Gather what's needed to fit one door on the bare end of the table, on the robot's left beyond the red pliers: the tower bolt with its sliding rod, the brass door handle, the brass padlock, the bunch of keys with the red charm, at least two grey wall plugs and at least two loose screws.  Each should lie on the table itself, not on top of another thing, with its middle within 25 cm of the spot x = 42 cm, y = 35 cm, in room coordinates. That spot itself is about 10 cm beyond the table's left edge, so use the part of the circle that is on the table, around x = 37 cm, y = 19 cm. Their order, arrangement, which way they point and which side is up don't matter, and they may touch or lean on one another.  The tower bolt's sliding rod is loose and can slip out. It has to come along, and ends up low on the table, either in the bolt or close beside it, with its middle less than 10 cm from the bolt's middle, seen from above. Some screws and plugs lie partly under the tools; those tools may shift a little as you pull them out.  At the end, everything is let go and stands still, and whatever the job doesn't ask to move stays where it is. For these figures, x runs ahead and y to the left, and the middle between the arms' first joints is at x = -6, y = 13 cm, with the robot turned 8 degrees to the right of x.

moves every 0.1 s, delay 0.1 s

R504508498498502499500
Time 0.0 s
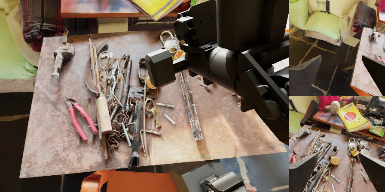C570 R516574307467562571590500543087 L373574241465565567589501546087

R507516495495503499500
R515532491491505497489
R520542488488507497489
R525551485485510496489
R528556483483511495494
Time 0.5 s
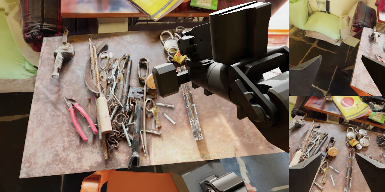C570 R524591302476575562594502533071 L373574241465565567589501546086

R529558482483511495486
R528557482483510495500
R526552484485510496487
R524548486486509496500
R517536490489506497492
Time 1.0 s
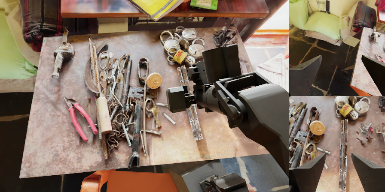C570 R536615294491589544599501517049 L373574241465565567589501546086

R512525493493505498500
R505511497497502499500
R502504499
hold
hold
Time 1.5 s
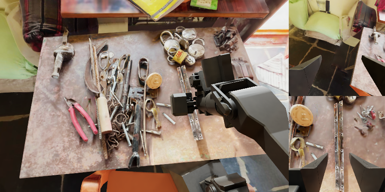C570 R540624291496593536599500511044 L373574241465565567589501546086

hold
R500506505
R500510510
R501517517
R501522521
R500524516
R500522510
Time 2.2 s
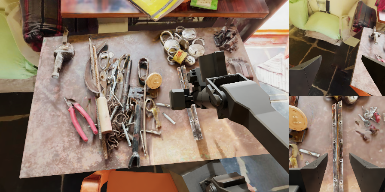C570 R541631298496593536599500511044 L373574241465565567589501546086

R500520504
R500519502
R500513500
R499509500
R499504500
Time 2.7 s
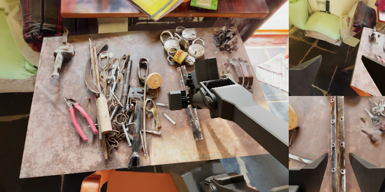C570 R541640300496593536599500511044 L373574241465565567589501546086

hold
hold
hold
R500500500500500500460
R500500500500500500460
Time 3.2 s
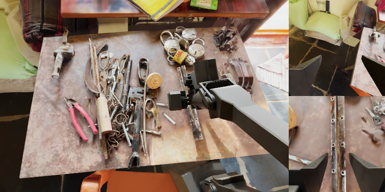C570 R541641300496593536599500511031 L373574241465565567589501546086

R500500500500500500469
R500500500500500500477
R500500500500500500477
R500500500500500500477
R500492500
R500485500
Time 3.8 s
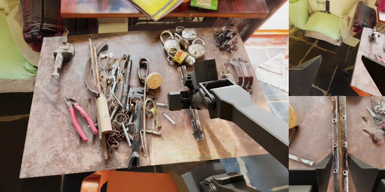C570 R541640299496593535599500511025 L373574241465565567589501546086

R500472501
R500464502
R500466501
R500472501
R500484501
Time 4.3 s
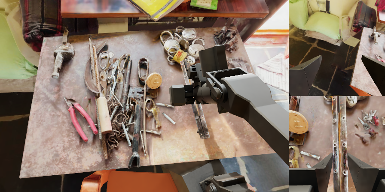C570 R541626299496594535599500511025 L373574241465565567589501546086

R500494501
hold
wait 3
R490498497500496500490
R482497493500493499490
R465497487500487500490
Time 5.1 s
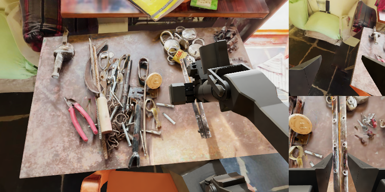C570 R539625299495594535599500514025 L373574241465565567589501546086

R452497482501482500490
R442498478500479500490
R439498476500478500490
R436498476500478500490
R436499475500478500490
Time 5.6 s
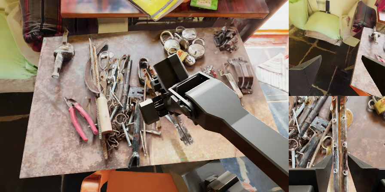C570 R510623288483593531587500550025 L373574241465565567589501546086

R436499476500480500490
R436499477500480500490
R436499476500481500490
R437499476500483500490
R436499475500485500490
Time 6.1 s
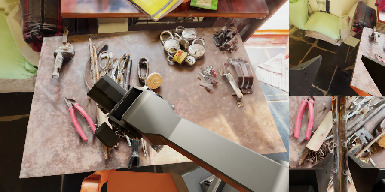C570 R477623277473594523565500576025 L373574241465565567589501546086

R436499476500486500490
R436499476500487500490
R437501476501488500490
R437505476500489500490
R438509476500489500490
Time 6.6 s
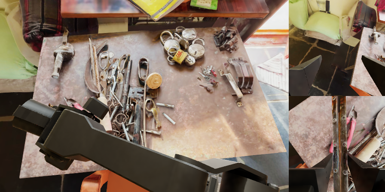C570 R448624266469594518548499588025 L373574241465565567589501546086

R444518478500491500490
R450525480500493500490
R470530488500496500490
R486530495
R498523500
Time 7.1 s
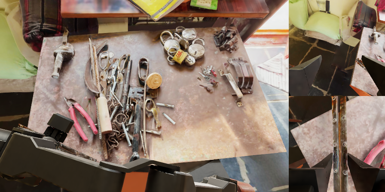C570 R426638258468594513537499593024 L373574241465565567589501546086

R499514500
R500505500500500500519
R500501500500500500519
R500500500500500500518
hold
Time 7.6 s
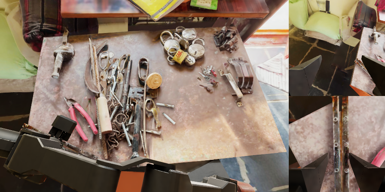C570 R426641258468594514538499593043 L373574241465565567589501546086

hold
hold
hold
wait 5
R501491500
R502482499
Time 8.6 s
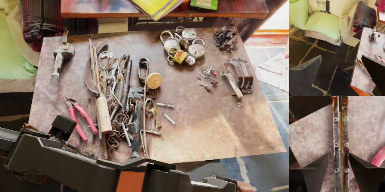C570 R426641258468594514538499593042 L373574241465565567589501546086

R514470502500500500493
R525464504500499500493
R545473509500500499487
R558485513499500499493
R565495515499501499492
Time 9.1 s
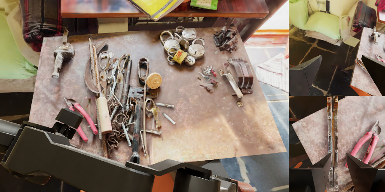C570 R442627261469594514538499592018 L373574241465565567589501546086

R565497516499501499500
R565499515500503499500
R564501514500503498500
R564502515499505498500
R564501515499507499500
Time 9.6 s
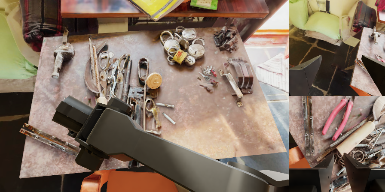C570 R471625268471595514542499591020 L373574241465565567589501546086

R565501516499509499500
R565502515499509499500
R564505515499511499500
R564508515500512499500
R559512514499513499500
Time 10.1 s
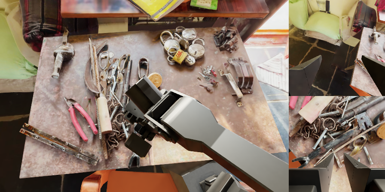C570 R507627276475595518559500581020 L373574241465565567589501546086

R553514512499513499500
R538512508500510500500
R526509506500508500500
R511504503500503500500
R503501501
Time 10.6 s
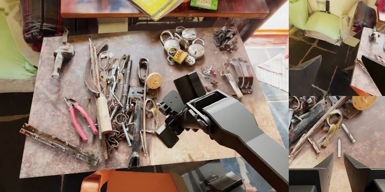C570 R525632279479596520571500571020 L373574241465565567589501546086

hold
hold
hold
R498505502
R495510505
R495516506
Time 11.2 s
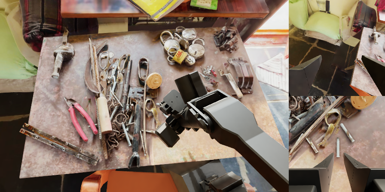C570 R523633280479595521570500572020 L373574241465565567589501546086

R495520507
R497519504
R498515502
R500508500
R500503500
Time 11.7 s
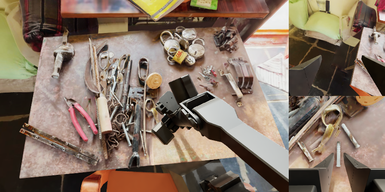C570 R522641282478595520570500572020 L373574241465565567589501546086

hold
hold
R500502500
R500504501
R500504500
R501504499
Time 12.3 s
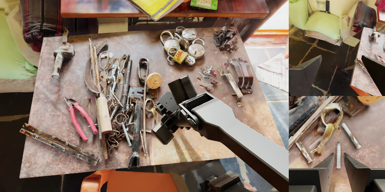C570 R522642282478595520570500572020 L373574241465565567589501546086

R501504499
R500503500
R500504500
R500505500
R501503500
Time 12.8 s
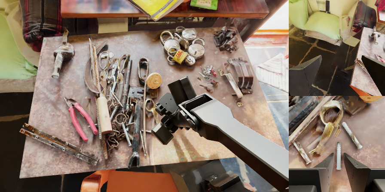C570 R522644282478595521570500572020 L373574241465565567589501546086

R500500500
hold
R500499500
hold
hold
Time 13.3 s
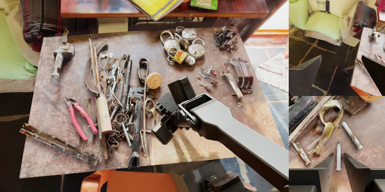C570 R522644282478596520570501571020 L373574241465565567589501546086

hold
hold
R500500500500500500480
R500500500500500500480
R500500500500500500492
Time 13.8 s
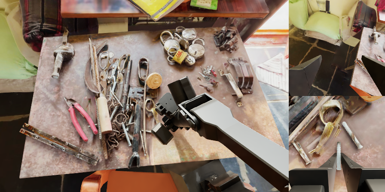C570 R522643282478596520570501571007 L373574241465565567589501546086

R501500500500500500495
R500500499500500500495
R500501500500500500495
R500489500
R500478500
R500469501
R500467500500501500495
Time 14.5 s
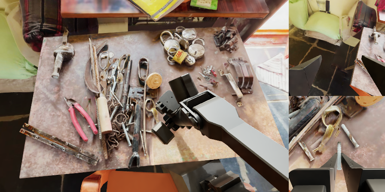C570 R522636282478596520570501571005 L373574241465565567589501546086

R500479500
R500492500
hold
hold
R491498499500498500495
R481494498500496500495
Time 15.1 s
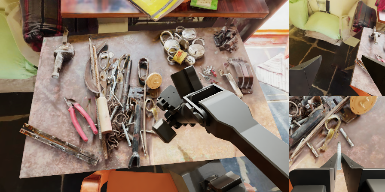C570 R521631282479596520570501571005 L373574241465565567589501546086

R463490496500492501495
R450488495500489500495
R439489494500488500495
R435491494500489500495
R432495494500491500495
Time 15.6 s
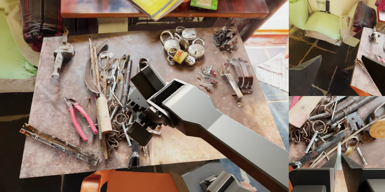C570 R496626280475595516556501583005 L373574241465565567589501546086

R431497493500492500495
R431498493500493500495
R432498493500494500495
R432499493500497500495
R432500493500498500495
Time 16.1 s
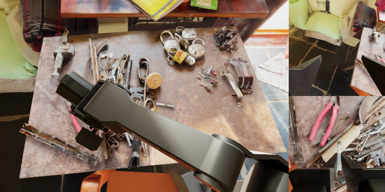C570 R461625277474596514546500589005 L373574241465565567589501546086

R432504493
R432508494
R439519494
R445526495
R467531497
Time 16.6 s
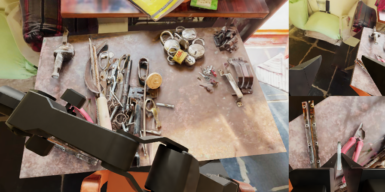C570 R429633275474596514546500589005 L373574241465565567589501546086

R485532498
R497523501
R499514501
R500506500500500500514
R500502499500499500511
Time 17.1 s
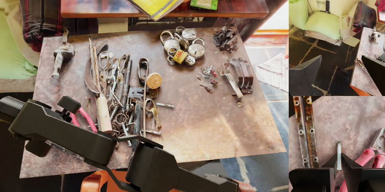C570 R426643274474596514546500589006 L373574241465565567589501546086

R500501500500500500510
hold
hold
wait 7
R501491500
R502481499
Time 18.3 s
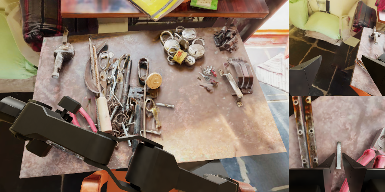C570 R426642274474596513546500589014 L373574241465565567589501546086

R513470502
R523462506
R541469513500502501506
R555480519501503501506
R563491522501504501505
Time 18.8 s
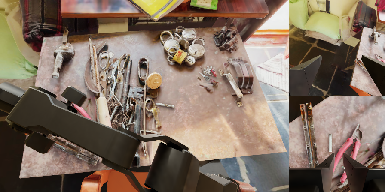C570 R441628279474595515548500588020 L373574241465565567589501546086

R562494522501504501500
R562498521501505501500
R562500522501506502500
R562501522501507502500
R563501522501507502500
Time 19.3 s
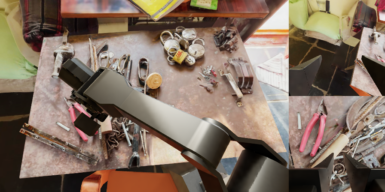C570 R469626289473594519556500583020 L373574241465565567589501546086

R563501522501508501500
R562501522501509501500
R562500522501511501500
R562500522501511502500
R562500522501512502500
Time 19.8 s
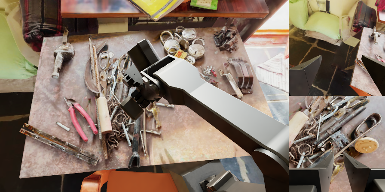C570 R501626299474593524568500573020 L373574241465565567589501546086

R562500522501512501500
R562500521501512501500
R562500522502512501500
R562500522502513501500
R562500522502513501500
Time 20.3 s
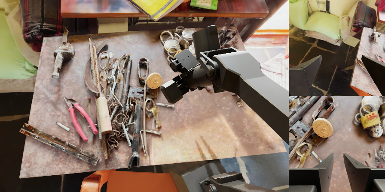C570 R536626311478592533584500554020 L373574241465565567589501546086

R562504522501512501500
R562507522501512501500
R557510520501511501500
R551512518501509501500
R536511514501506500500
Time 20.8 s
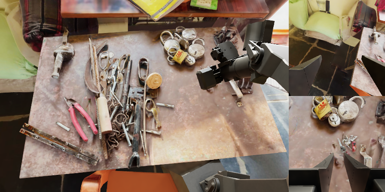C570 R565630321484591538593502536020 L373574241465565567589501546086

R525508510501504500500
R511504505
R504502501
hold
hold
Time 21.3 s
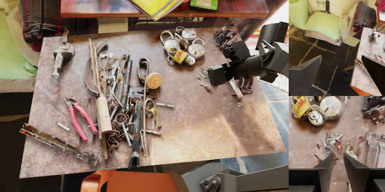C570 R571632323485591539594501533020 L373574241465565567589501546086

hold
R499504506
R499508511
R499514516
R499519517500499500500
R499519512
R499517506
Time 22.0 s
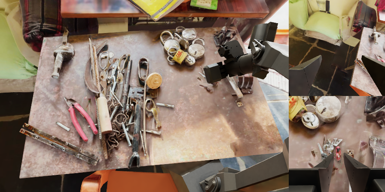C570 R571639329484591539594502534020 L373574241465565567589501546086

R500512501
R500509499
R500504500
R500503500
hold
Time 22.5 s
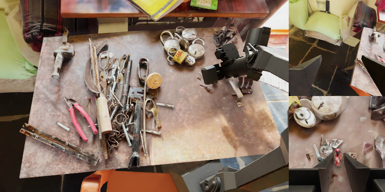C570 R571643330484591539594501534020 L373574241465565567589501546086

hold
hold
R500501500500500500480
R500501499500500500480
R500500499500500500491
R500500499500500500492
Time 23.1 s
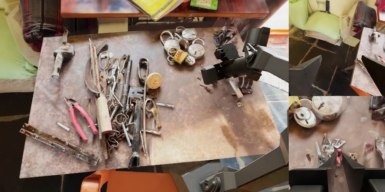C570 R571643330484590540594501534009 L373574241465565567589501546086

R500500499500500500492
R500501500500500500492
R500489500
R500478500
R501468502
R501464502
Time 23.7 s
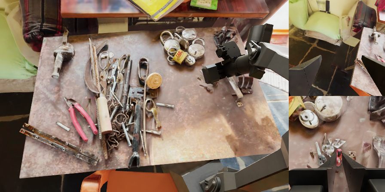C570 R570638329484591538594502534009 L373574241465565567589501546086

R500476501
R500490502
R500498502
R500498502
R500498501
R500498501
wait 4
R491497498500499500492
R482495495500497500492
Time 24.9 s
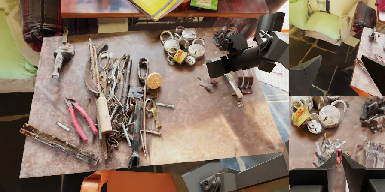C570 R570630330484591539594501535009 L373574241465565567589501546086

R465491489500494500492
R454489485500493500492
R443490482500491500492
R437491481501490501492
R435496479501489501492
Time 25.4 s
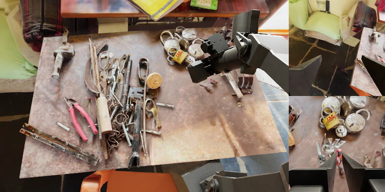C570 R549626324480590538589501545009 L373574241465565567589501546086

R436498479501489501492
R436500480500489500492
R436499481501488500492
R435500480501489500492
R435500479500490501492
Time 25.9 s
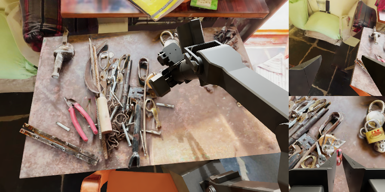C570 R516625314472590534578501563009 L373574241465565567589501546086

R435500479500490501492
R436499480501490501492
R435500480501491500492
R435499481501491500492
R435499481500492501492
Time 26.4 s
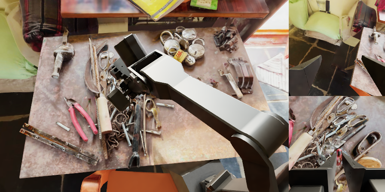C570 R480625304465589530565500576009 L373574241465565567589501546086

R436499480500493501492
R436499480500494500492
R435499480501495500492
R435500480501496501492
R435501480501496501492
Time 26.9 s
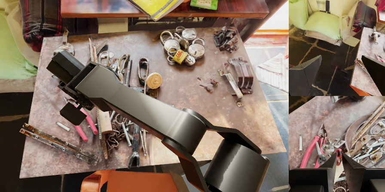C570 R447625294461588527557500582009 L373574241465565567589501546086

R436505481501497501492
R437509481501497502492
R443518483
R449525484501499502492
R470530491500500500492
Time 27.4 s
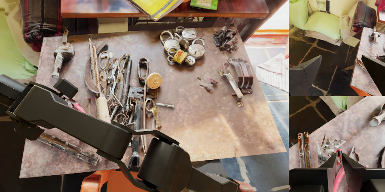C570 R420630286458587526553500585009 L373574241465565567589501546086

R486530495499500498492
R497523500
R499514500
R500506501500500500514
R500502501500500500514
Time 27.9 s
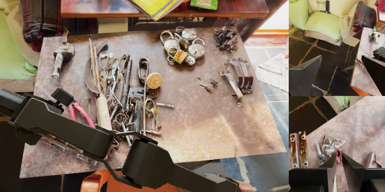C570 R415642284460588526553500585009 L373574241465565567589501546086

R500500500500500500513
hold
hold
hold
hold
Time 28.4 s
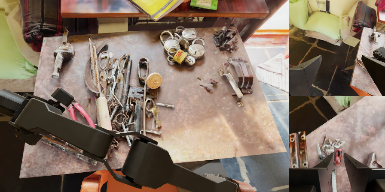C570 R414642284459588526553500585021 L373574241465565567589501546086

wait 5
R501490499
R503480498501500501500
R517468504501499501517
R529462510500498501517
R547472522499498499526
R557484528498498497516
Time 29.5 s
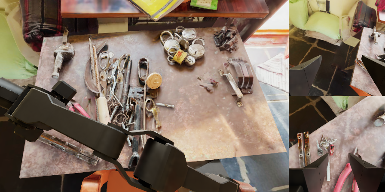C570 R425627288458587525552500586047 L373574241465565567589501546086

R564494531498498496514
R563497531499498497500
R563499530499498498500
R562501530
R563501531499500499500
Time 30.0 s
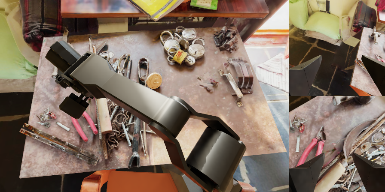C570 R457626304462590521549500587059 L373574241465565567589501546086

R563501531499500498500
R563500531499501498500
R562500531499501498500
R563501531499502498500
R563500531499502498500
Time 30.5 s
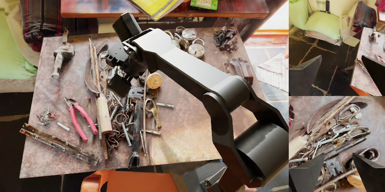C570 R489626319465591520551501586059 L373574241465566567589501546086

R563500531499503498500
R562500531499503499500
R563501532499503499500
R563502532499502498500
R559503530499502498500
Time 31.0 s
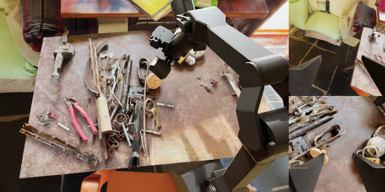C570 R518626333467593519555502583059 L373574241465566567589501546086

R554505527
R539505520499501499500
R528503514
R513502507
R504501503
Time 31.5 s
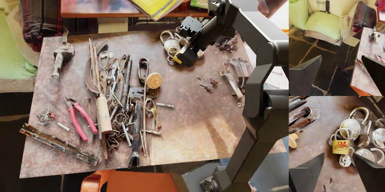C570 R539628343469593519557502582059 L373574241465566567589501546086

hold
hold
hold
hold
R498503502504502497500
R495507503508503494500
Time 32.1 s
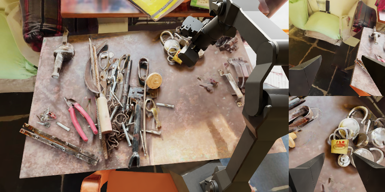C570 R539628343470593520557501582059 L373574241465566567589501546086

R492513506513505490500
R490517508517507487500
R494520508512505491500
R500521507506503495500
R502514505503501499500
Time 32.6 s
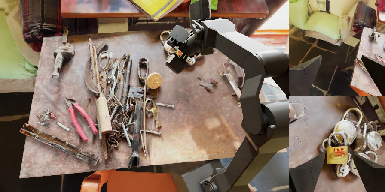C570 R536637346487591540561476575059 L373574241465566567589501546086

R501512502
R500505501
R501502500
hold
hold
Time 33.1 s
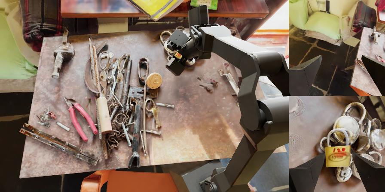C570 R537639347488590541561474575059 L373574241465566567589501546086

hold
R500500500500500499460
R500500499499500500460
R500500500500500500460
R499500500500500500460
R500500500500500500460
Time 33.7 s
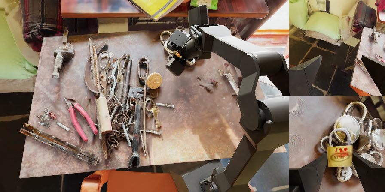C570 R537640347488590541561475575046 L373574241465566567589501546086

R500500500500500500460
R499493500499500502490
R500487500497500504490
R499479500493499510490
R498473500490499516490
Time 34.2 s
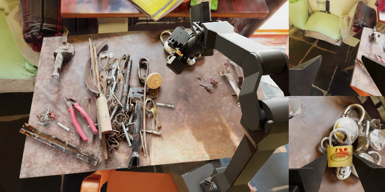C570 R536635347482591537563482576046 L373574241465566567589501546086

R499474500490499516490
R499480499491500513490
R498490499495500507490
R498497499498500502490
hold
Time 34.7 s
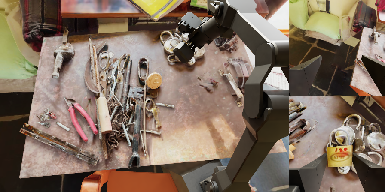C570 R536627347466590526564502577046 L373574241465566567589501546086

hold
hold
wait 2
R493498494500499500490
R486496488
R472494476500497500490
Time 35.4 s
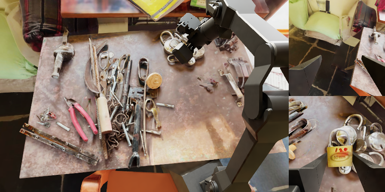C570 R533627345466590525563502577046 L373574241465566567589501546086

R462492468500496500490
R453493461500494500490
R450494458500493500490
R448498456500493500490
R448499456500493500490
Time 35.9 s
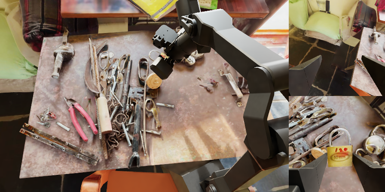C570 R511624326464591522555502583046 L373574241465566567589501546086

R448501456500493500490
R449500456500492500490
R448500456500492500490
R449499456500492500490
R448499456501492500490
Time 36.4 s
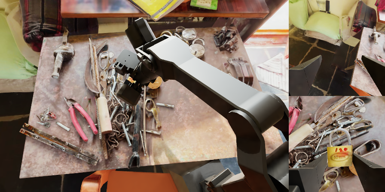C570 R484624304462591517544502590046 L373574241465566567589501546086

R448499456501492500490
R449500456500493499490
R449500457500493499490
R448499457500493500490
R448499456500494500490
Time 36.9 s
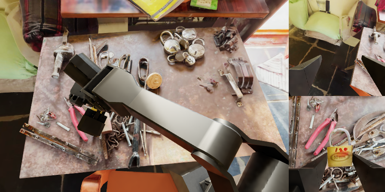C570 R460623285460591513533501594046 L373574241465566567589501546086

R448498456500495500490
R449499456500495500490
R448499457500496500490
R449501457500497500490
R449505457500497500490
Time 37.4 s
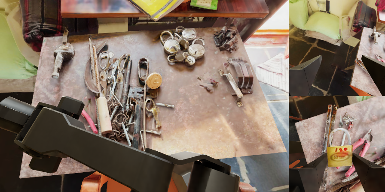C570 R431624261460591510524500597046 L373574241465566567589501546086

R449510457500497501490
R454519461
R459526466501499501490
R476530480500499500490
R490531491500499498490
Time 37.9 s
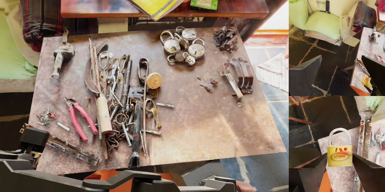C570 R412633244459591509521500598046 L373574241465566567589501546086

R498522499
R499514499
R499505499500500500514
R499501500500500500513
R499499500500500500512
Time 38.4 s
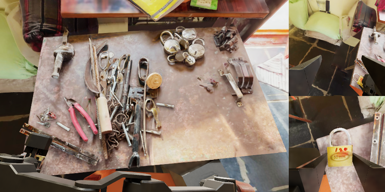C570 R410641243460591509520500598058 L373574241465566567589501546086

hold
hold
hold
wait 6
R502491500
R503482499
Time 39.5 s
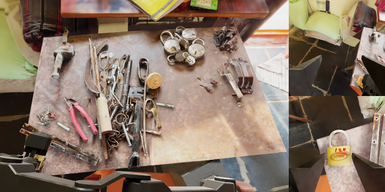C570 R411640243461592509520500598056 L373574241465566567589501546086

R515471503500500501494
R527464508500500501494
R546474516500500501484
R557486521500499501493
R563496522500500501491
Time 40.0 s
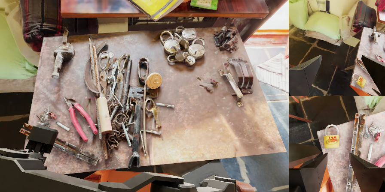C570 R424627248460591509521499598038 L373574241465566567589501546086

R563498523
R563499522500501502500
R564501522500502502500
R564502522500503501500
R563501522500504501500
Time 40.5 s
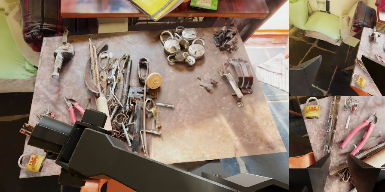C570 R459626260458590510523500597034 L373574241465566567589501546086

R563501523500506501500
R563501523501508502500
R563501523501509502500
R564501523500510501500
R564500523500513501500
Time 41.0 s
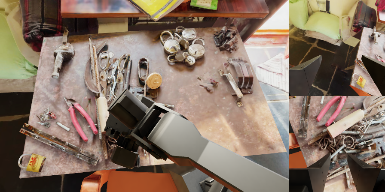C570 R488626270457589516535500594034 L373574241465566567589501546086

R564500523501515501500
R563501522501516501500
R563500522500517501500
R564500523501518501500
R564500523501519502500
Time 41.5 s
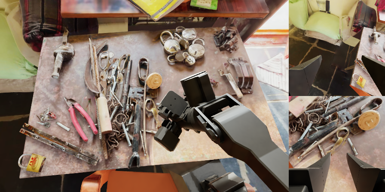C570 R523625282462588529562501579034 L373574241465566567589501546086

R563500522501519501500
R563500523501519501500
R563499523501519501500
R564499523501519501500
R564498524502517500500
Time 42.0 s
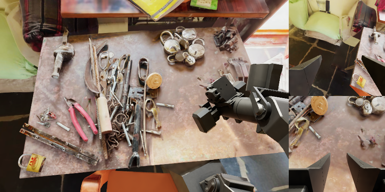C570 R555626293472587541585502553034 L373574241465566567589501546086

R564498523501516501500
R559496522501514501500
R554496520501512501500
R539497515501508500500
R528498510501505500500
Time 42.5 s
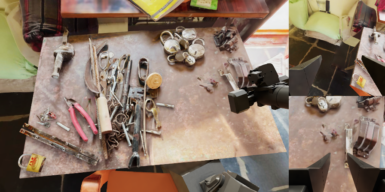C570 R583624302482586548595502533034 L373574241465566567589501546086

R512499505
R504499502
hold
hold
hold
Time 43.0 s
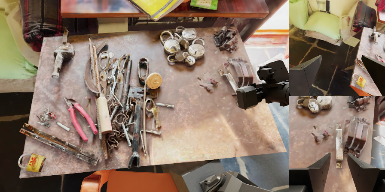C570 R586624304482586549595502531034 L373574241465566567589501546086

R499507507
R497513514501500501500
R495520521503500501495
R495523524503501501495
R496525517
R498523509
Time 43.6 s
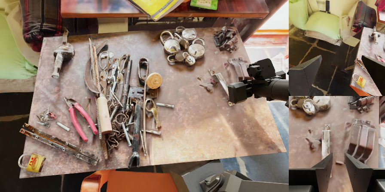C570 R584634313481584551595502531029 L373574241465566567589501546086

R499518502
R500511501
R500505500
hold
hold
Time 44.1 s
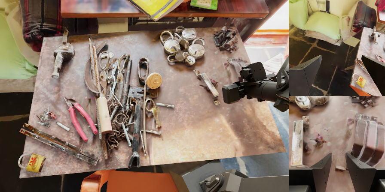C570 R584639313482584551595502531029 L373574241465566567589501546086

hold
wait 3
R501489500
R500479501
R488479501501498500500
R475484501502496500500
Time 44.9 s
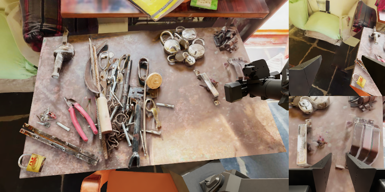C570 R583633313482584551595501532029 L373574241465566567589501546086

R465493501502494501505
R461500501501494501505
R460505500501494501507
R461505500502494500500
R476512501501496500500
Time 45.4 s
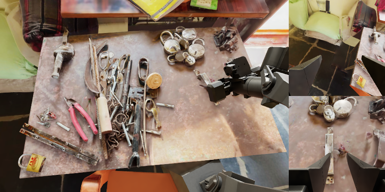C570 R564633314475582551591501542036 L373574241465566567589501546086

R489520502
R497518501
R499512501
R500505501
R500502500
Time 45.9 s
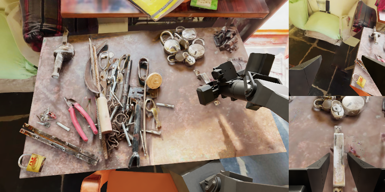C570 R561639314475582551590501543036 L373574241465566567589501546086

hold
hold
hold
R500500500500500500464
R500500500500500500464
R500500500500500500478
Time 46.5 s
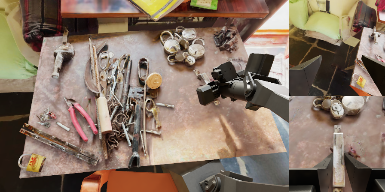C570 R561640314475582551590501543016 L373574241465566567589501546086

R500500500500500500485
R500500500500500500485
R500500500500500500485
R500493500
R500487500
R501475500
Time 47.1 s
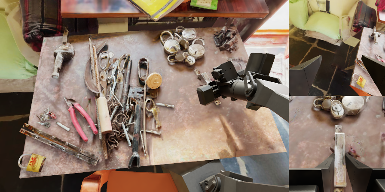C570 R561637314475582551590501543016 L373574241465566567589501546086

R500468500
R500469501
R500474500
R500486500
R500495500
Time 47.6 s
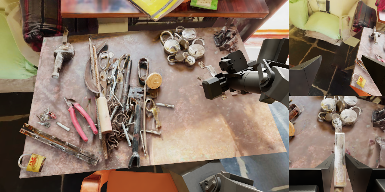C570 R561625314475582551590501543016 L373574241465566567589501546086

hold
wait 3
R491497498501499500490
R482495497501497501490
R465493493500494501490
R454490490500493501490
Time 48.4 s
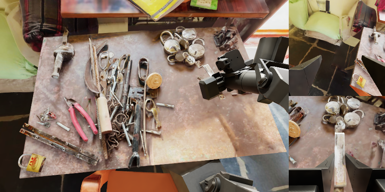C570 R555623313472582551589501546016 L373574241465566567589501546086

R443491488501491501490
R439492488502490501490
R436496486501489500490
R435498486501489500490
R436499487501490501490
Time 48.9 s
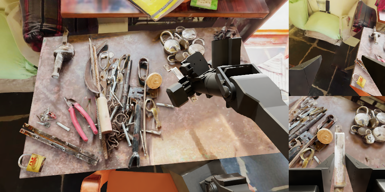C570 R527620308464581547580501560016 L373574241465566567589501546086

R435500487501491501490
R435499487501492501490
R435499487501492501490
R435499487501493501490
R435498487501495501490
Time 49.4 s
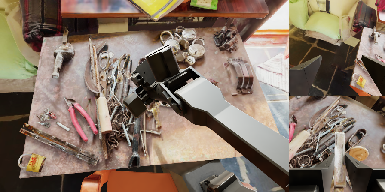C570 R491620301455579542569500572016 L373574241465566567589501546086

R435498488501496501490
R435498488501496501490
R435498488501497501490
R435498487501497501490
R436498488
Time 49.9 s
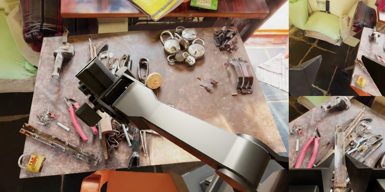C570 R458619295452578540564500577016 L373574241465566567589501546086

R436498487501500501490
R435498488
R435498488501501501490
R437498496501503501490
R439499505501506501490
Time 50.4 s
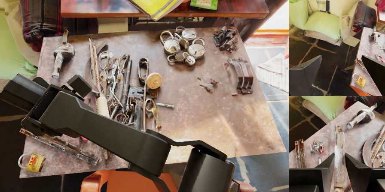C570 R425619290451577542564499576016 L373574241465566567589501546086

R454516516501507502490
R470534522502508503490
R486540517501505501490
R494534508499502498490
R498519501
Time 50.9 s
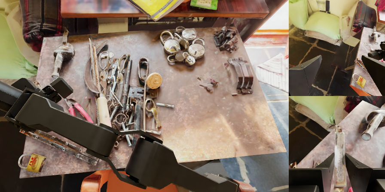C570 R412632297455575548572498569016 L373574241465566567589501546086

R499512500
R500505500500500500518
R500501500500500500518
R499500500500500500517
hold
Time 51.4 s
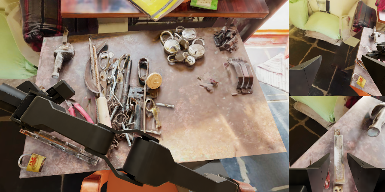C570 R412636297456576548572498569035 L373574241465566567589501546086

hold
hold
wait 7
R502490498
R504481497
R521473496499495499494
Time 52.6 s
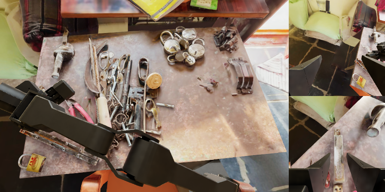C570 R412635297456576548572498569033 L373574241465566567589501546086

R537471495497492498494
R556485497496487495493
R565496499495485493500
R570502500495484492495
R570502499495484492500
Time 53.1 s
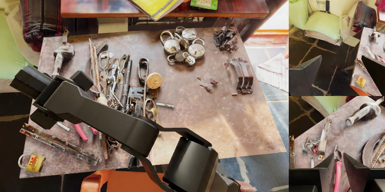C570 R435626296454582534558499581020 L373574241465566567589501546086

R570502498496484493500
R571503499496485492500
R570503499496487492500
R570501499496488492500
R570501499497489492500
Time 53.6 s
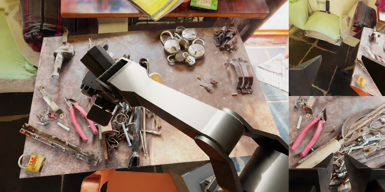C570 R471626295459590516537500593021 L373574241465566567589501546086

R570502499497490492500
R570505500498492492500
R570508499498492491500
R565512499498494491500
R560514500498496493500
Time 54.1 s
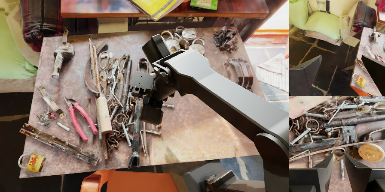C570 R509628294472596504520501598021 L373574241465566567589501546086

R544513499499497495500
R530510499499498496500
R513504500
R505501500
hold
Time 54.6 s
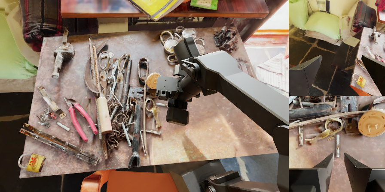C570 R523632294477597502517502598021 L373574241465566567589501546086

hold
R495509501
R491518502500501500500
R492524502
R494526502
R497520501
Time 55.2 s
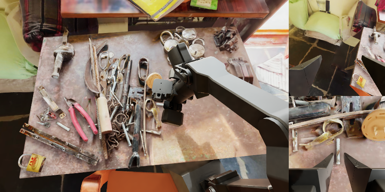C570 R520641295477597502519502598021 L373574241465566567589501546086

R499513500
R500505500
R500502500
hold
hold
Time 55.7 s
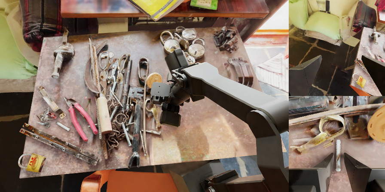C570 R519644295477597502518502598021 L373574241465566567589501546086

R500500500500501500479
R500500500500501500479
R501500499500500500492
R500500500500500501495
R500500500500500500495
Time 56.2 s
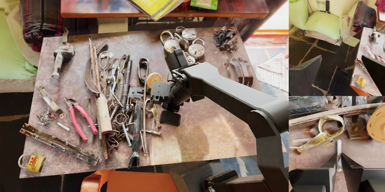C570 R519644295477597503519502598006 L373574241465566567589501546086

R500500500500500500495
R500489500
R500478499
R500468501
R500466500
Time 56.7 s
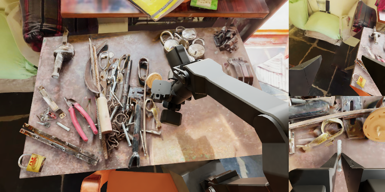C570 R519637295477597502519502598006 L373574241465566567589501546086

R500479501
R500492501
hold
hold
R492497496500498500495
R484494491500495500495
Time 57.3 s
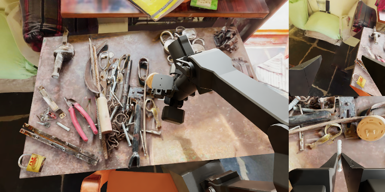C570 R519631295477597502519502598006 L373574241465566567589501546086

R468490483500491501495
R457488477500488501495
R447488471500486500495
R444490469500485500495
R442494468500486500495
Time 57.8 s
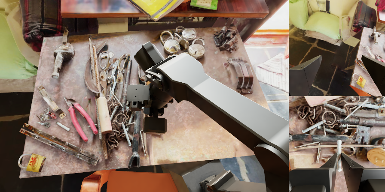C570 R496626283477597497497502600006 L373574241465566567589501546086

R442497468500486500495
R441499467500487500495
R440499468500488500495
R441499468500490500495
R441497468500491501495
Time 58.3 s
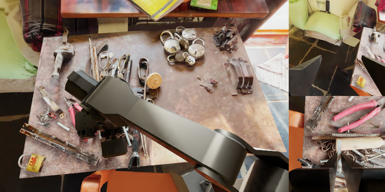C570 R467626268478597492475502597006 L373574241465566567589501546086

R441499468500492500495
R441500468501493500495
R442506469501494500495
R442510468500495500495
R448519472500496500495
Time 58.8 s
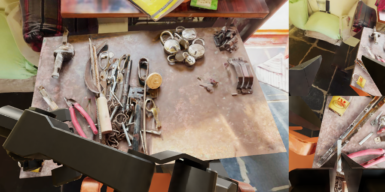C570 R440628253479597491464501593006 L373574241465566567589501546086

R454525476500497501495
R472529486
R488530494
R497522499
R499514500
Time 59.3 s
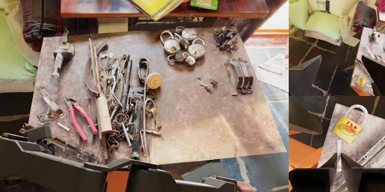C570 R425641245479597489461502592006 L373574241465566567589501546086

R500505500500500500514
R500501501500500500511
R500500500500500500509
R500500500500500500495
hold
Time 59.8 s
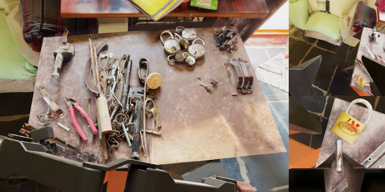C570 R425643245479597490461501592014 L373574241465566567589501546086

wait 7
R501491501
R501482501499500501500
R508469508499505502500
R515460517499510502500
R529468533500520500500
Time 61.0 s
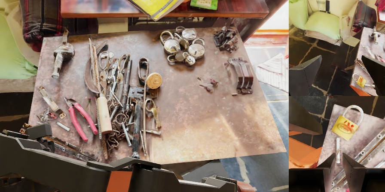C570 R428633248477597490467502594014 L373574241465566567589501546086

R539479544501529498500
R544490550501533498500
R543493550500534499500
R543497549500534499500
R544499549500535499500
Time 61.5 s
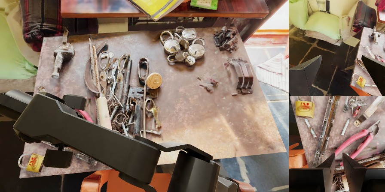C570 R448626271478597503520501598014 L373574241465566567589501546086

R545502550500535500500
R544503550500535501500
R541505546500533500500
R537506543500530500500
R527505530500522500500
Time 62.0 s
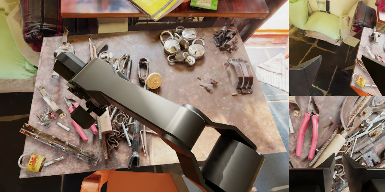C570 R470628294484598516571500570014 L373574241465566567589501546086

R519503521500516500500
R508501510500507500500
R503501504
hold
hold
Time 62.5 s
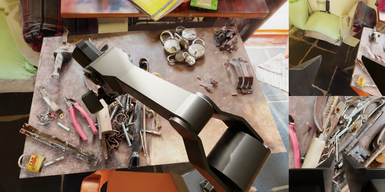C570 R475629299487597518580500560014 L373574241465566567589501546086

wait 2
R495503505499500499500
R491505511498499498500
R486510516498499498495
R484514518497498498495
R489517512
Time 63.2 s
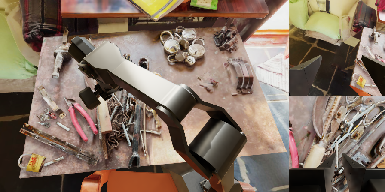C570 R471632304489598516579499561009 L373574241465566567589501546086

R495517504499500499505
R499511500
R500504500
hold
hold
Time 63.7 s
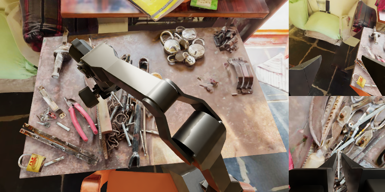C570 R469637306490599513579500561009 L373574241465566567589501546086

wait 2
R500502501
R500504500
R500504500
R500504500
R500504500
R500503500
hold
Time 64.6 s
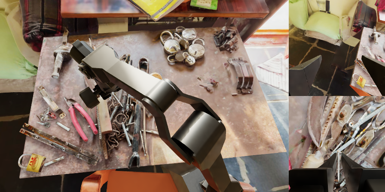C570 R469639306490599513579500561009 L373574241465566567589501546086

hold
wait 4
R500500500500500500491
R500500500500500500491
hold
hold
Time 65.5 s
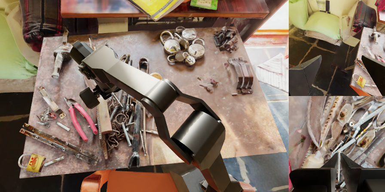C570 R469639306490599513579500562004 L373574241465566567589501546086

hold
R497498505
R494497511
R494486510
R496475506
R498470503
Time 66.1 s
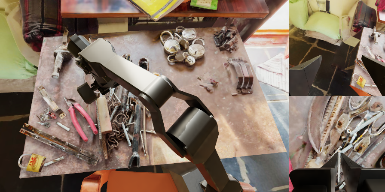C570 R467634309490599514579500561004 L373574241465566567589501546086

R499471502
R500484500
R501495500
hold
hold
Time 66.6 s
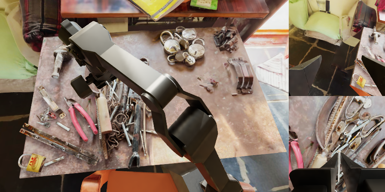C570 R467627310490599513579500561004 L373574241465566567589501546086

hold
hold
R493497494501497501496
R487494489501495501496
R475489478502492502496
R467486471503489503496
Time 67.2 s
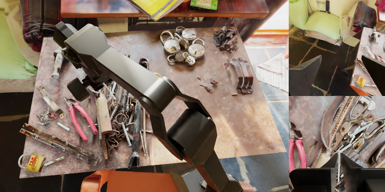C570 R462625306488598514575500566004 L373574241465566567589501546086

R458487464504487504497
R454488460504486505497
R452494458505485506496
R451501458505485507497
R452511459504485506497
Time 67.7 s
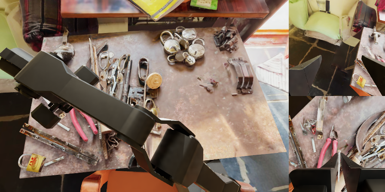C570 R438621286475595517557500582004 L373574241465566567589501546086

R454517460503486505497
R461526466502489503497
R467531472502491502497
R482532485500495500497
R492529493499498498497
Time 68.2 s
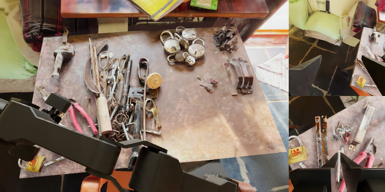C570 R421632271467593515541500591004 L373574241465566567589501546086

R499520499
R500512500
R500505499500500500514
R500502499500500500509
R500500500500500500508
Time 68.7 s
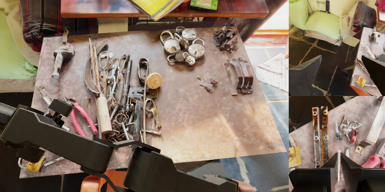C570 R421640271469594514541500591018 L373574241465566567589501546086

R500500500500500500495
hold
hold
hold
hold
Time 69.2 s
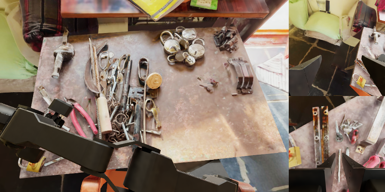C570 R421640271469594514541500591012 L373574241465566567589501546086

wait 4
R501490499500500501500
R502480499501500502500
R518471498501498501500
R532467498500496499500
R552479498499492496505
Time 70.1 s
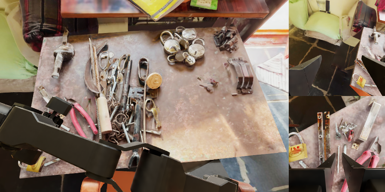C570 R427629270468593514539499592012 L373574241465566567589501546086

R565491499498490495505
R571500499498490494500
R570501499498491494500
R570502498499492495500
R570503498499493496500
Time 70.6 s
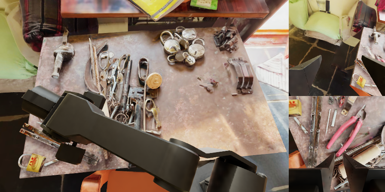C570 R457626269473596507525500597017 L373574241465566567589501546086

R571503498499494496500
R570502499499495496500
R570505499499497496500
R570507499499498496500
R565512499499500495500
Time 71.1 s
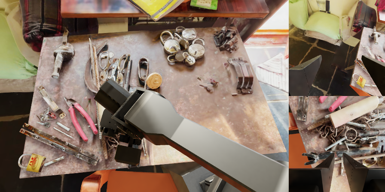C570 R492626268479598503517501599017 L373574241465566567589501546086

R560514499499502496500
R544513498499502497500
R531509499
R513504499
R505502499
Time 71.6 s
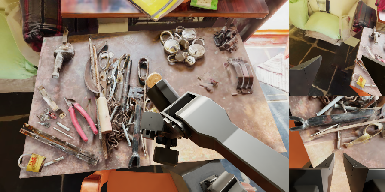C570 R515631268484599502518501598017 L373574241465566567589501546086

hold
hold
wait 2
R495503502500499498500
R491507504499497496500
R488513506499496495495
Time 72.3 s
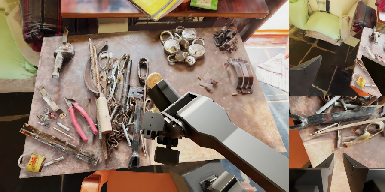C570 R513632268485599501516502599017 L373574241465566567589501546086

R488517506500496494495
R492517503500497496500
R496515502
R500509500
R500503500
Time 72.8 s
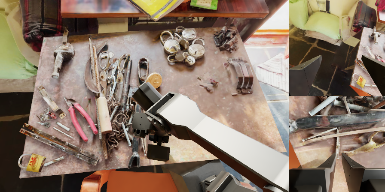C570 R510639270491600500513501599012 L373574241465566567589501546086

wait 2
R500502500
R500503500
R500504500
R500504500
R500504500
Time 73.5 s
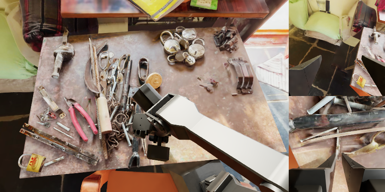C570 R510641270491600500513501599012 L373574241465566567589501546086

R501504499
R500502500
hold
hold
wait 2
R500500499500500500488
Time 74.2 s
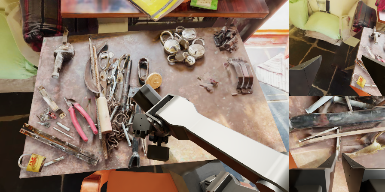C570 R510642270491600500513501599012 L373574241465566567589501546086

R500500500500500500488
hold
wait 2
R504498500
R508497499
R513497498
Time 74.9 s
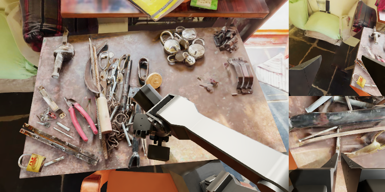C570 R512641270491600500513501599004 L373574241465566567589501546086

R515497497
R511486498
R505474499
R501470500
R501474500
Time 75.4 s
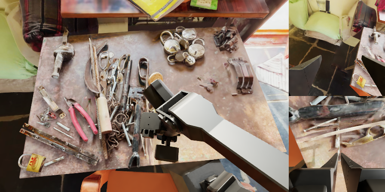C570 R516633269491600500513502599004 L373574241465566567589501546086

R500486500
R500495499
hold
hold
hold
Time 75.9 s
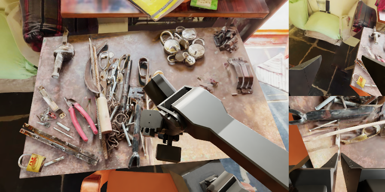C570 R516629269491600500513501599004 L373574241465566567589501546086

R497503500
R494506501
R492508501
R492508502
R493508501
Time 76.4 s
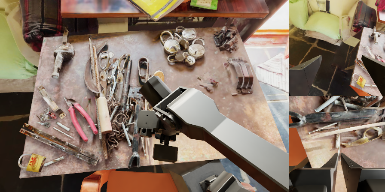C570 R513632269491600500512502599004 L373574241465566567589501546086

R493508501
R496509500
R499509500
R500509500
R500509500
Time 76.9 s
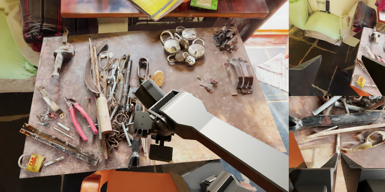C570 R512636269491600499512502599004 L373574241465566567589501546086

R500509500
R501509500
R500506500
R500502501
hold
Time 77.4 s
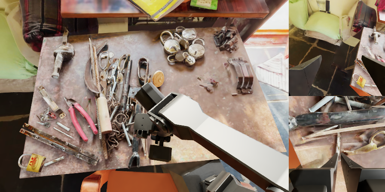C570 R512639269491600499512502599004 L373574241465566567589501546086

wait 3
R501503501
R501505502
R502505503
R502504505
R503504504
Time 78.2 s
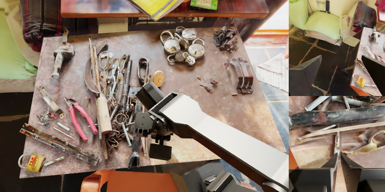C570 R512641271491600500513502599004 L373574241465566567589501546086

R502504503
R504504501
R506503499
R509503498
R511502498
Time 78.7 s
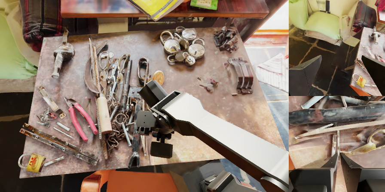C570 R513642271489599500513502599004 L373574241465566567589501546086

R512501498
R510500499
R506501499
R503500499
hold
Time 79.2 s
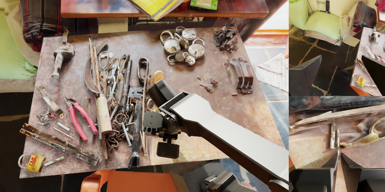C570 R518642271491600500513501599004 L373574241465566567589501546086

hold
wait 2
R500495499
R500489499
R500479500
R500473500
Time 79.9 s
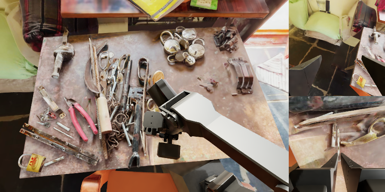C570 R518639271491600499513502599004 L373574241465566567589501546086

R500474500
R501478500
R501488500
R500496500
hold
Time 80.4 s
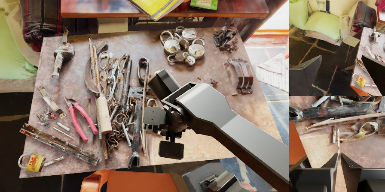C570 R518629271491600499513502599004 L373574241465566567589501546086

hold
R491497498500499500496
R481494496500498501496
R463491492500497502496
R450489489501496502496
R439489486501497503496
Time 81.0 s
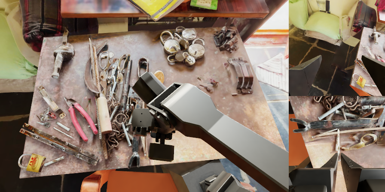C570 R507626269489599500509501600004 L373574241465566567589501546086

R434491486500498503496
R432495486500501503496
R431498486501502503496
R432499485501504503496
R432498486500506503496
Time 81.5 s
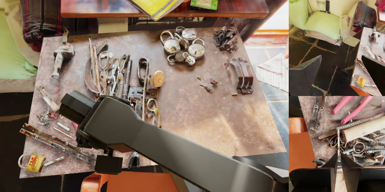C570 R470624261484599501509501600004 L373574241465566567589501546086

R432499486500507503496
R432500486501508504496
R432505486501510504496
R433511486501511504496
R439521487501510504496
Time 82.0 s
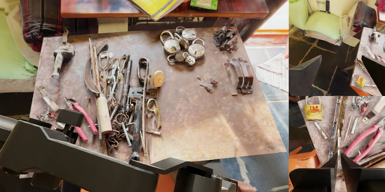C570 R436627254478597505524500597004 L373574241465566567589501546086

R445528488501509505496
R467531494501506501496
R485532498500503498496
R497523501
R499515501
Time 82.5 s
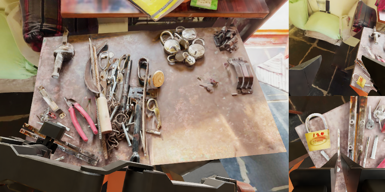C570 R422642251478597508533499594004 L373574241465566567589501546086

R500506500500500500514
R500502500500500500509
R500501500500500500508
R500500500500500500495
hold
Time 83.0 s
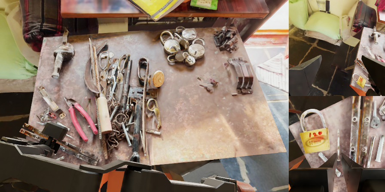C570 R422643252478597508533499594012 L373574241465566567589501546086

hold
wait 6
R500491500500500501500
R501482500501500502500
R510469506
R519461512501501502500
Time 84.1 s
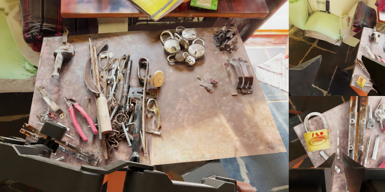C570 R422638252476597509533499594013 L373574241465566567589501546086

R535470525500502500494
R546481534499503498494
R552491540499505497494
R552494540499505498500
R552498539499505500500
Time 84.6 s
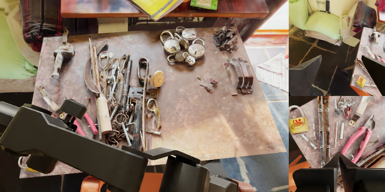C570 R445626268479597510539499592000 L373574241465566567589501546086

R552500539500506500500
R552501539500507500500
R552500539500508500500
R552501539500508500500
R553500540500509500500
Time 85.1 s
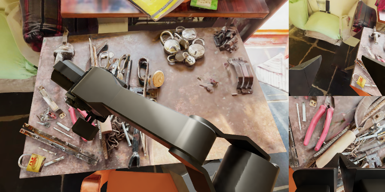C570 R469626286480597511549500587000 L373574241465566567589501546086

R552500539500509500500
R553500539500510500500
R552500539500510500500
R552499539500510500500
R552499540500510500500
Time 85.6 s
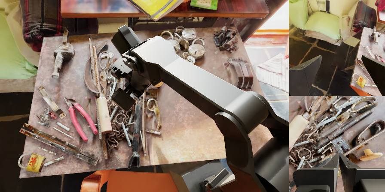C570 R495626305482597514563500578000 L373574241465566567589501546086

R552499540499510500500
R548500536499509500500
R544499533500508499500
R532500524500506499500
R522499517500504500500
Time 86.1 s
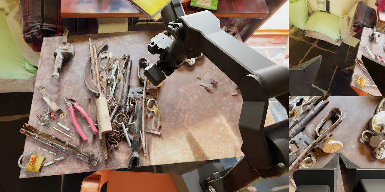C570 R521626324485597516575501566000 L373574241465566567589501546086

R510500508
R503500503
hold
hold
hold
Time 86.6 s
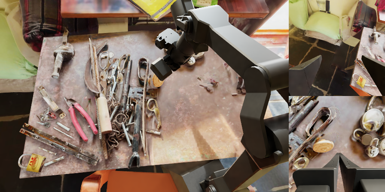C570 R523626326485597516576501565000 L373574241465566567589501546086

hold
R497507505
R494515509
R492523512
R492526512
R495526508
R497525503
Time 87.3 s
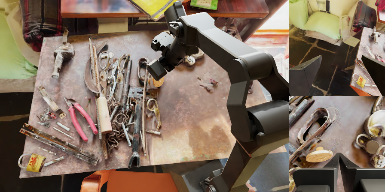C570 R520636330484597516576501566000 L373574241465566567589501546086

R497520498
R496516496
R496507496
R496501496
R497497495
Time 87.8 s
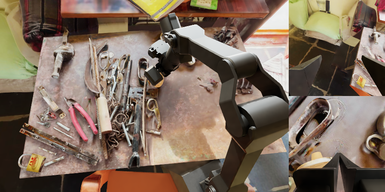C570 R518642329484597516576501565000 L373574241465566567589501546086

R497496495
R498497495
R499497495
R499496495
R499496495
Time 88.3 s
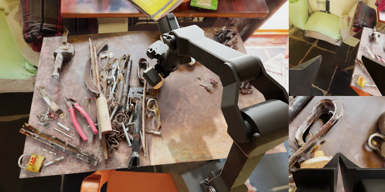C570 R517640327484597516576501565000 L373574241465566567589501546086

R499496496
R498496495
R498496495
R499497495
R499498497
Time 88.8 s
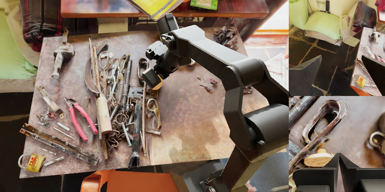C570 R516638324484597516576501565000 L373574241465566567589501546086

hold
hold
hold
R504496501
R507493503
R505483502
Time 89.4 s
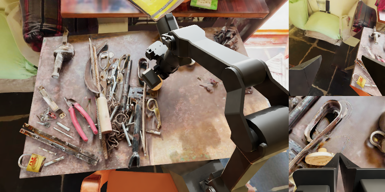C570 R517637324485598516576501565000 L373574241465566567589501546086

R502474499
R498476493495503505526
R497483488489506510526
R495493485484508514540
R494499484482509515532
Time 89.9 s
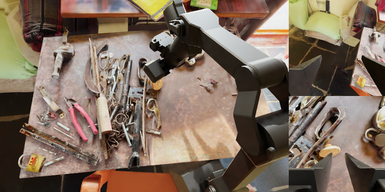C570 R516628321475597506579517558036 L373574241465566567589501546086

R494501487485508512537
R496501491490506509517
R498501496495503505506
hold
hold
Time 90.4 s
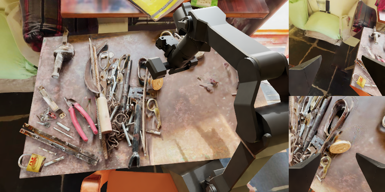C570 R515628317462592494580537547073 L373574241465566567589501546086

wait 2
R500501501498497500500
R500502502497494500500
R500503502496493500500
R500503502496493501500
R500503503496493501500
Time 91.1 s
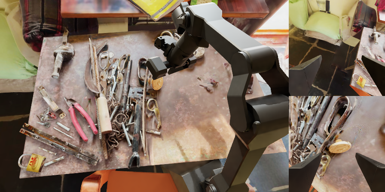C570 R515629318462591486576540551073 L373574241465566567589501546086

R500503503496493501500
R500503503496493501500
R501503502496493500500
R500503501497495500500
R500503501498496500500
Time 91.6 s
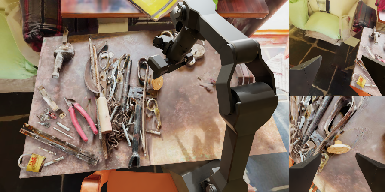C570 R515631319463590475569544557073 L373574241465566567589501546086

R499504500498497500500
R499504500498497500500
R499504500498497501500
R499504500498497501500
R499503500
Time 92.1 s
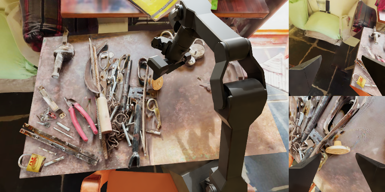C570 R514633319464588471566547559073 L373574241465566567589501546086

R499503499
R498504499
R498504499
R498504499
R498504498
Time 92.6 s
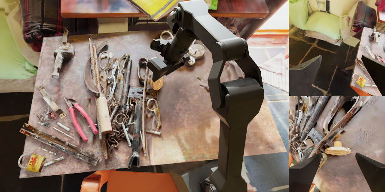C570 R514635318464588470565547559073 L373574241465566567589501546086

R498503499
R498503499
R499503499
R498504498
R498503498
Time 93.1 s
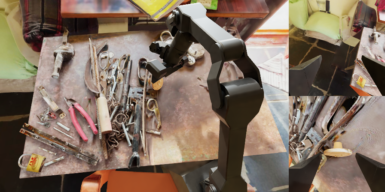C570 R513637318464588469565547559073 L373574241465566567589501546086

R498503499
R498503499
R498504499
R498504499
R499503499
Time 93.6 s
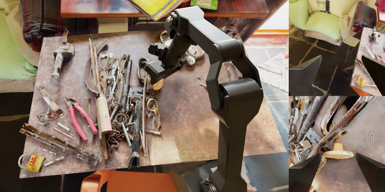C570 R512639317464588470565547559073 L373574241465566567589501546086

hold
hold
hold
hold
R500500500500500500482
R499500499500500500482
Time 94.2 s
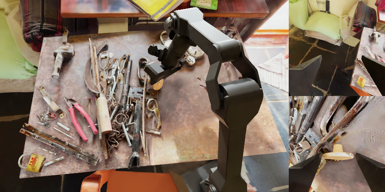C570 R512639317464588470565547559062 L373574241465566567589501546086

R500500500500500500492
hold
hold
hold
R500500500500500500506
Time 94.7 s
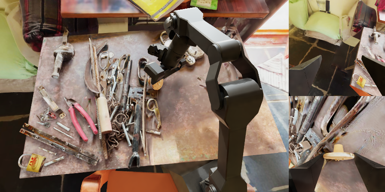C570 R512639317464588470565547559059 L373574241465566567589501546086

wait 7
R499497500503499496500
R499494501507498493500
R499495502512495486500
R499498503516494481500
R498500502520492476500
R498501503523491473500
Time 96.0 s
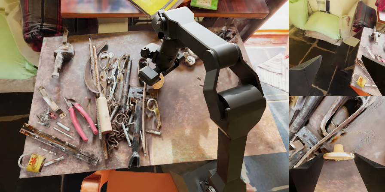C570 R512638318486598484568521570059 L373574241465566567589501546086

R498501504522491475500
R499501504519492477500
R500500503514495484500
R499499502510497489500
R500499501505499495500
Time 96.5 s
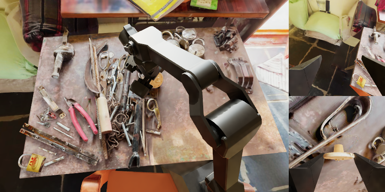C570 R511638319524595517555472578059 L373574241465566567589501546086

hold
hold
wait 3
R500501500
R500504500
R500504500
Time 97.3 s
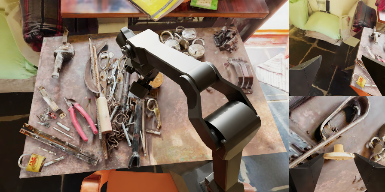C570 R511638319525595519555470578059 L373574241465566567589501546086

R500500500
hold
hold
hold
hold
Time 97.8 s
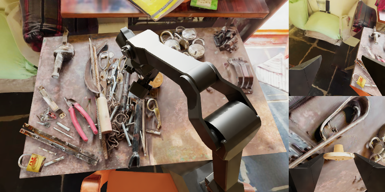C570 R510638320525595520555469578059 L373574241465566567589501546086

R500502500
R500503500
R500502500
hold
R500502499
R500502500
R501502500
R501502500
R500502500
R500502499
hold
R501502500
R501502500499500500514
R500500500499500500511
R500500500500500500506
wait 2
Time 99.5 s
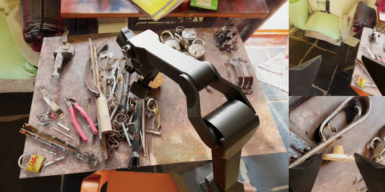C570 R510639320525595519555470578068 L373574241465566567589501546086

hold
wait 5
R498494498
R496487497
R495482496
R495481496
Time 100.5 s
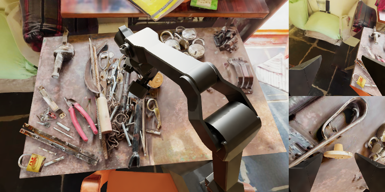C570 R509634319525595519555470578068 L373574241465566567589501546086

R495479495499501500500
R495478494499502501500
R496473486496509507505
R497469477493516514505
R498466473491521517508
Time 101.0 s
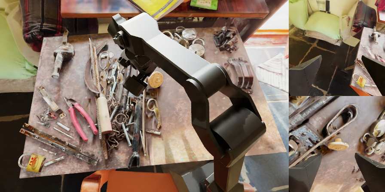C570 R507622313519598512566479572073 L373574241465566567589501546086

R499467473490521517505
R499475480493516513506
R499483486495511509500
R499493492497505504500
R500497498
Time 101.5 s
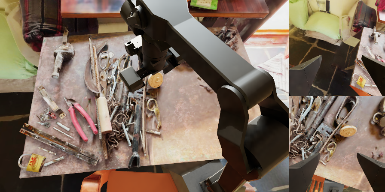C570 R507611304502600499583499555079 L373574241465566567589501546086

hold
hold
hold
hold
hold
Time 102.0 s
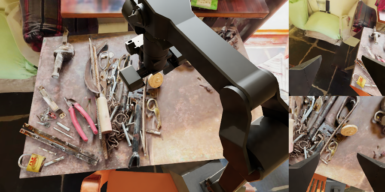C570 R507610304500600498584500554079 L373574241465566567589501546086

hold
hold
hold
hold
hold
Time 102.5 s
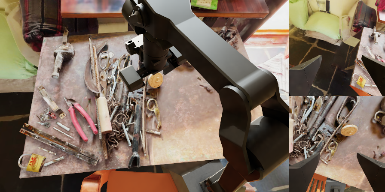C570 R507611304501600498584500554079 L373574241465566567589501546086

hold
hold
hold
hold
hold
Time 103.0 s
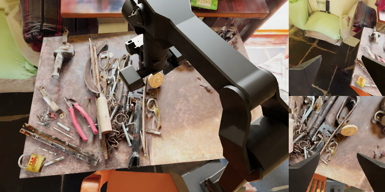C570 R506611304501600498584500554079 L373574241465566567589501546086

done
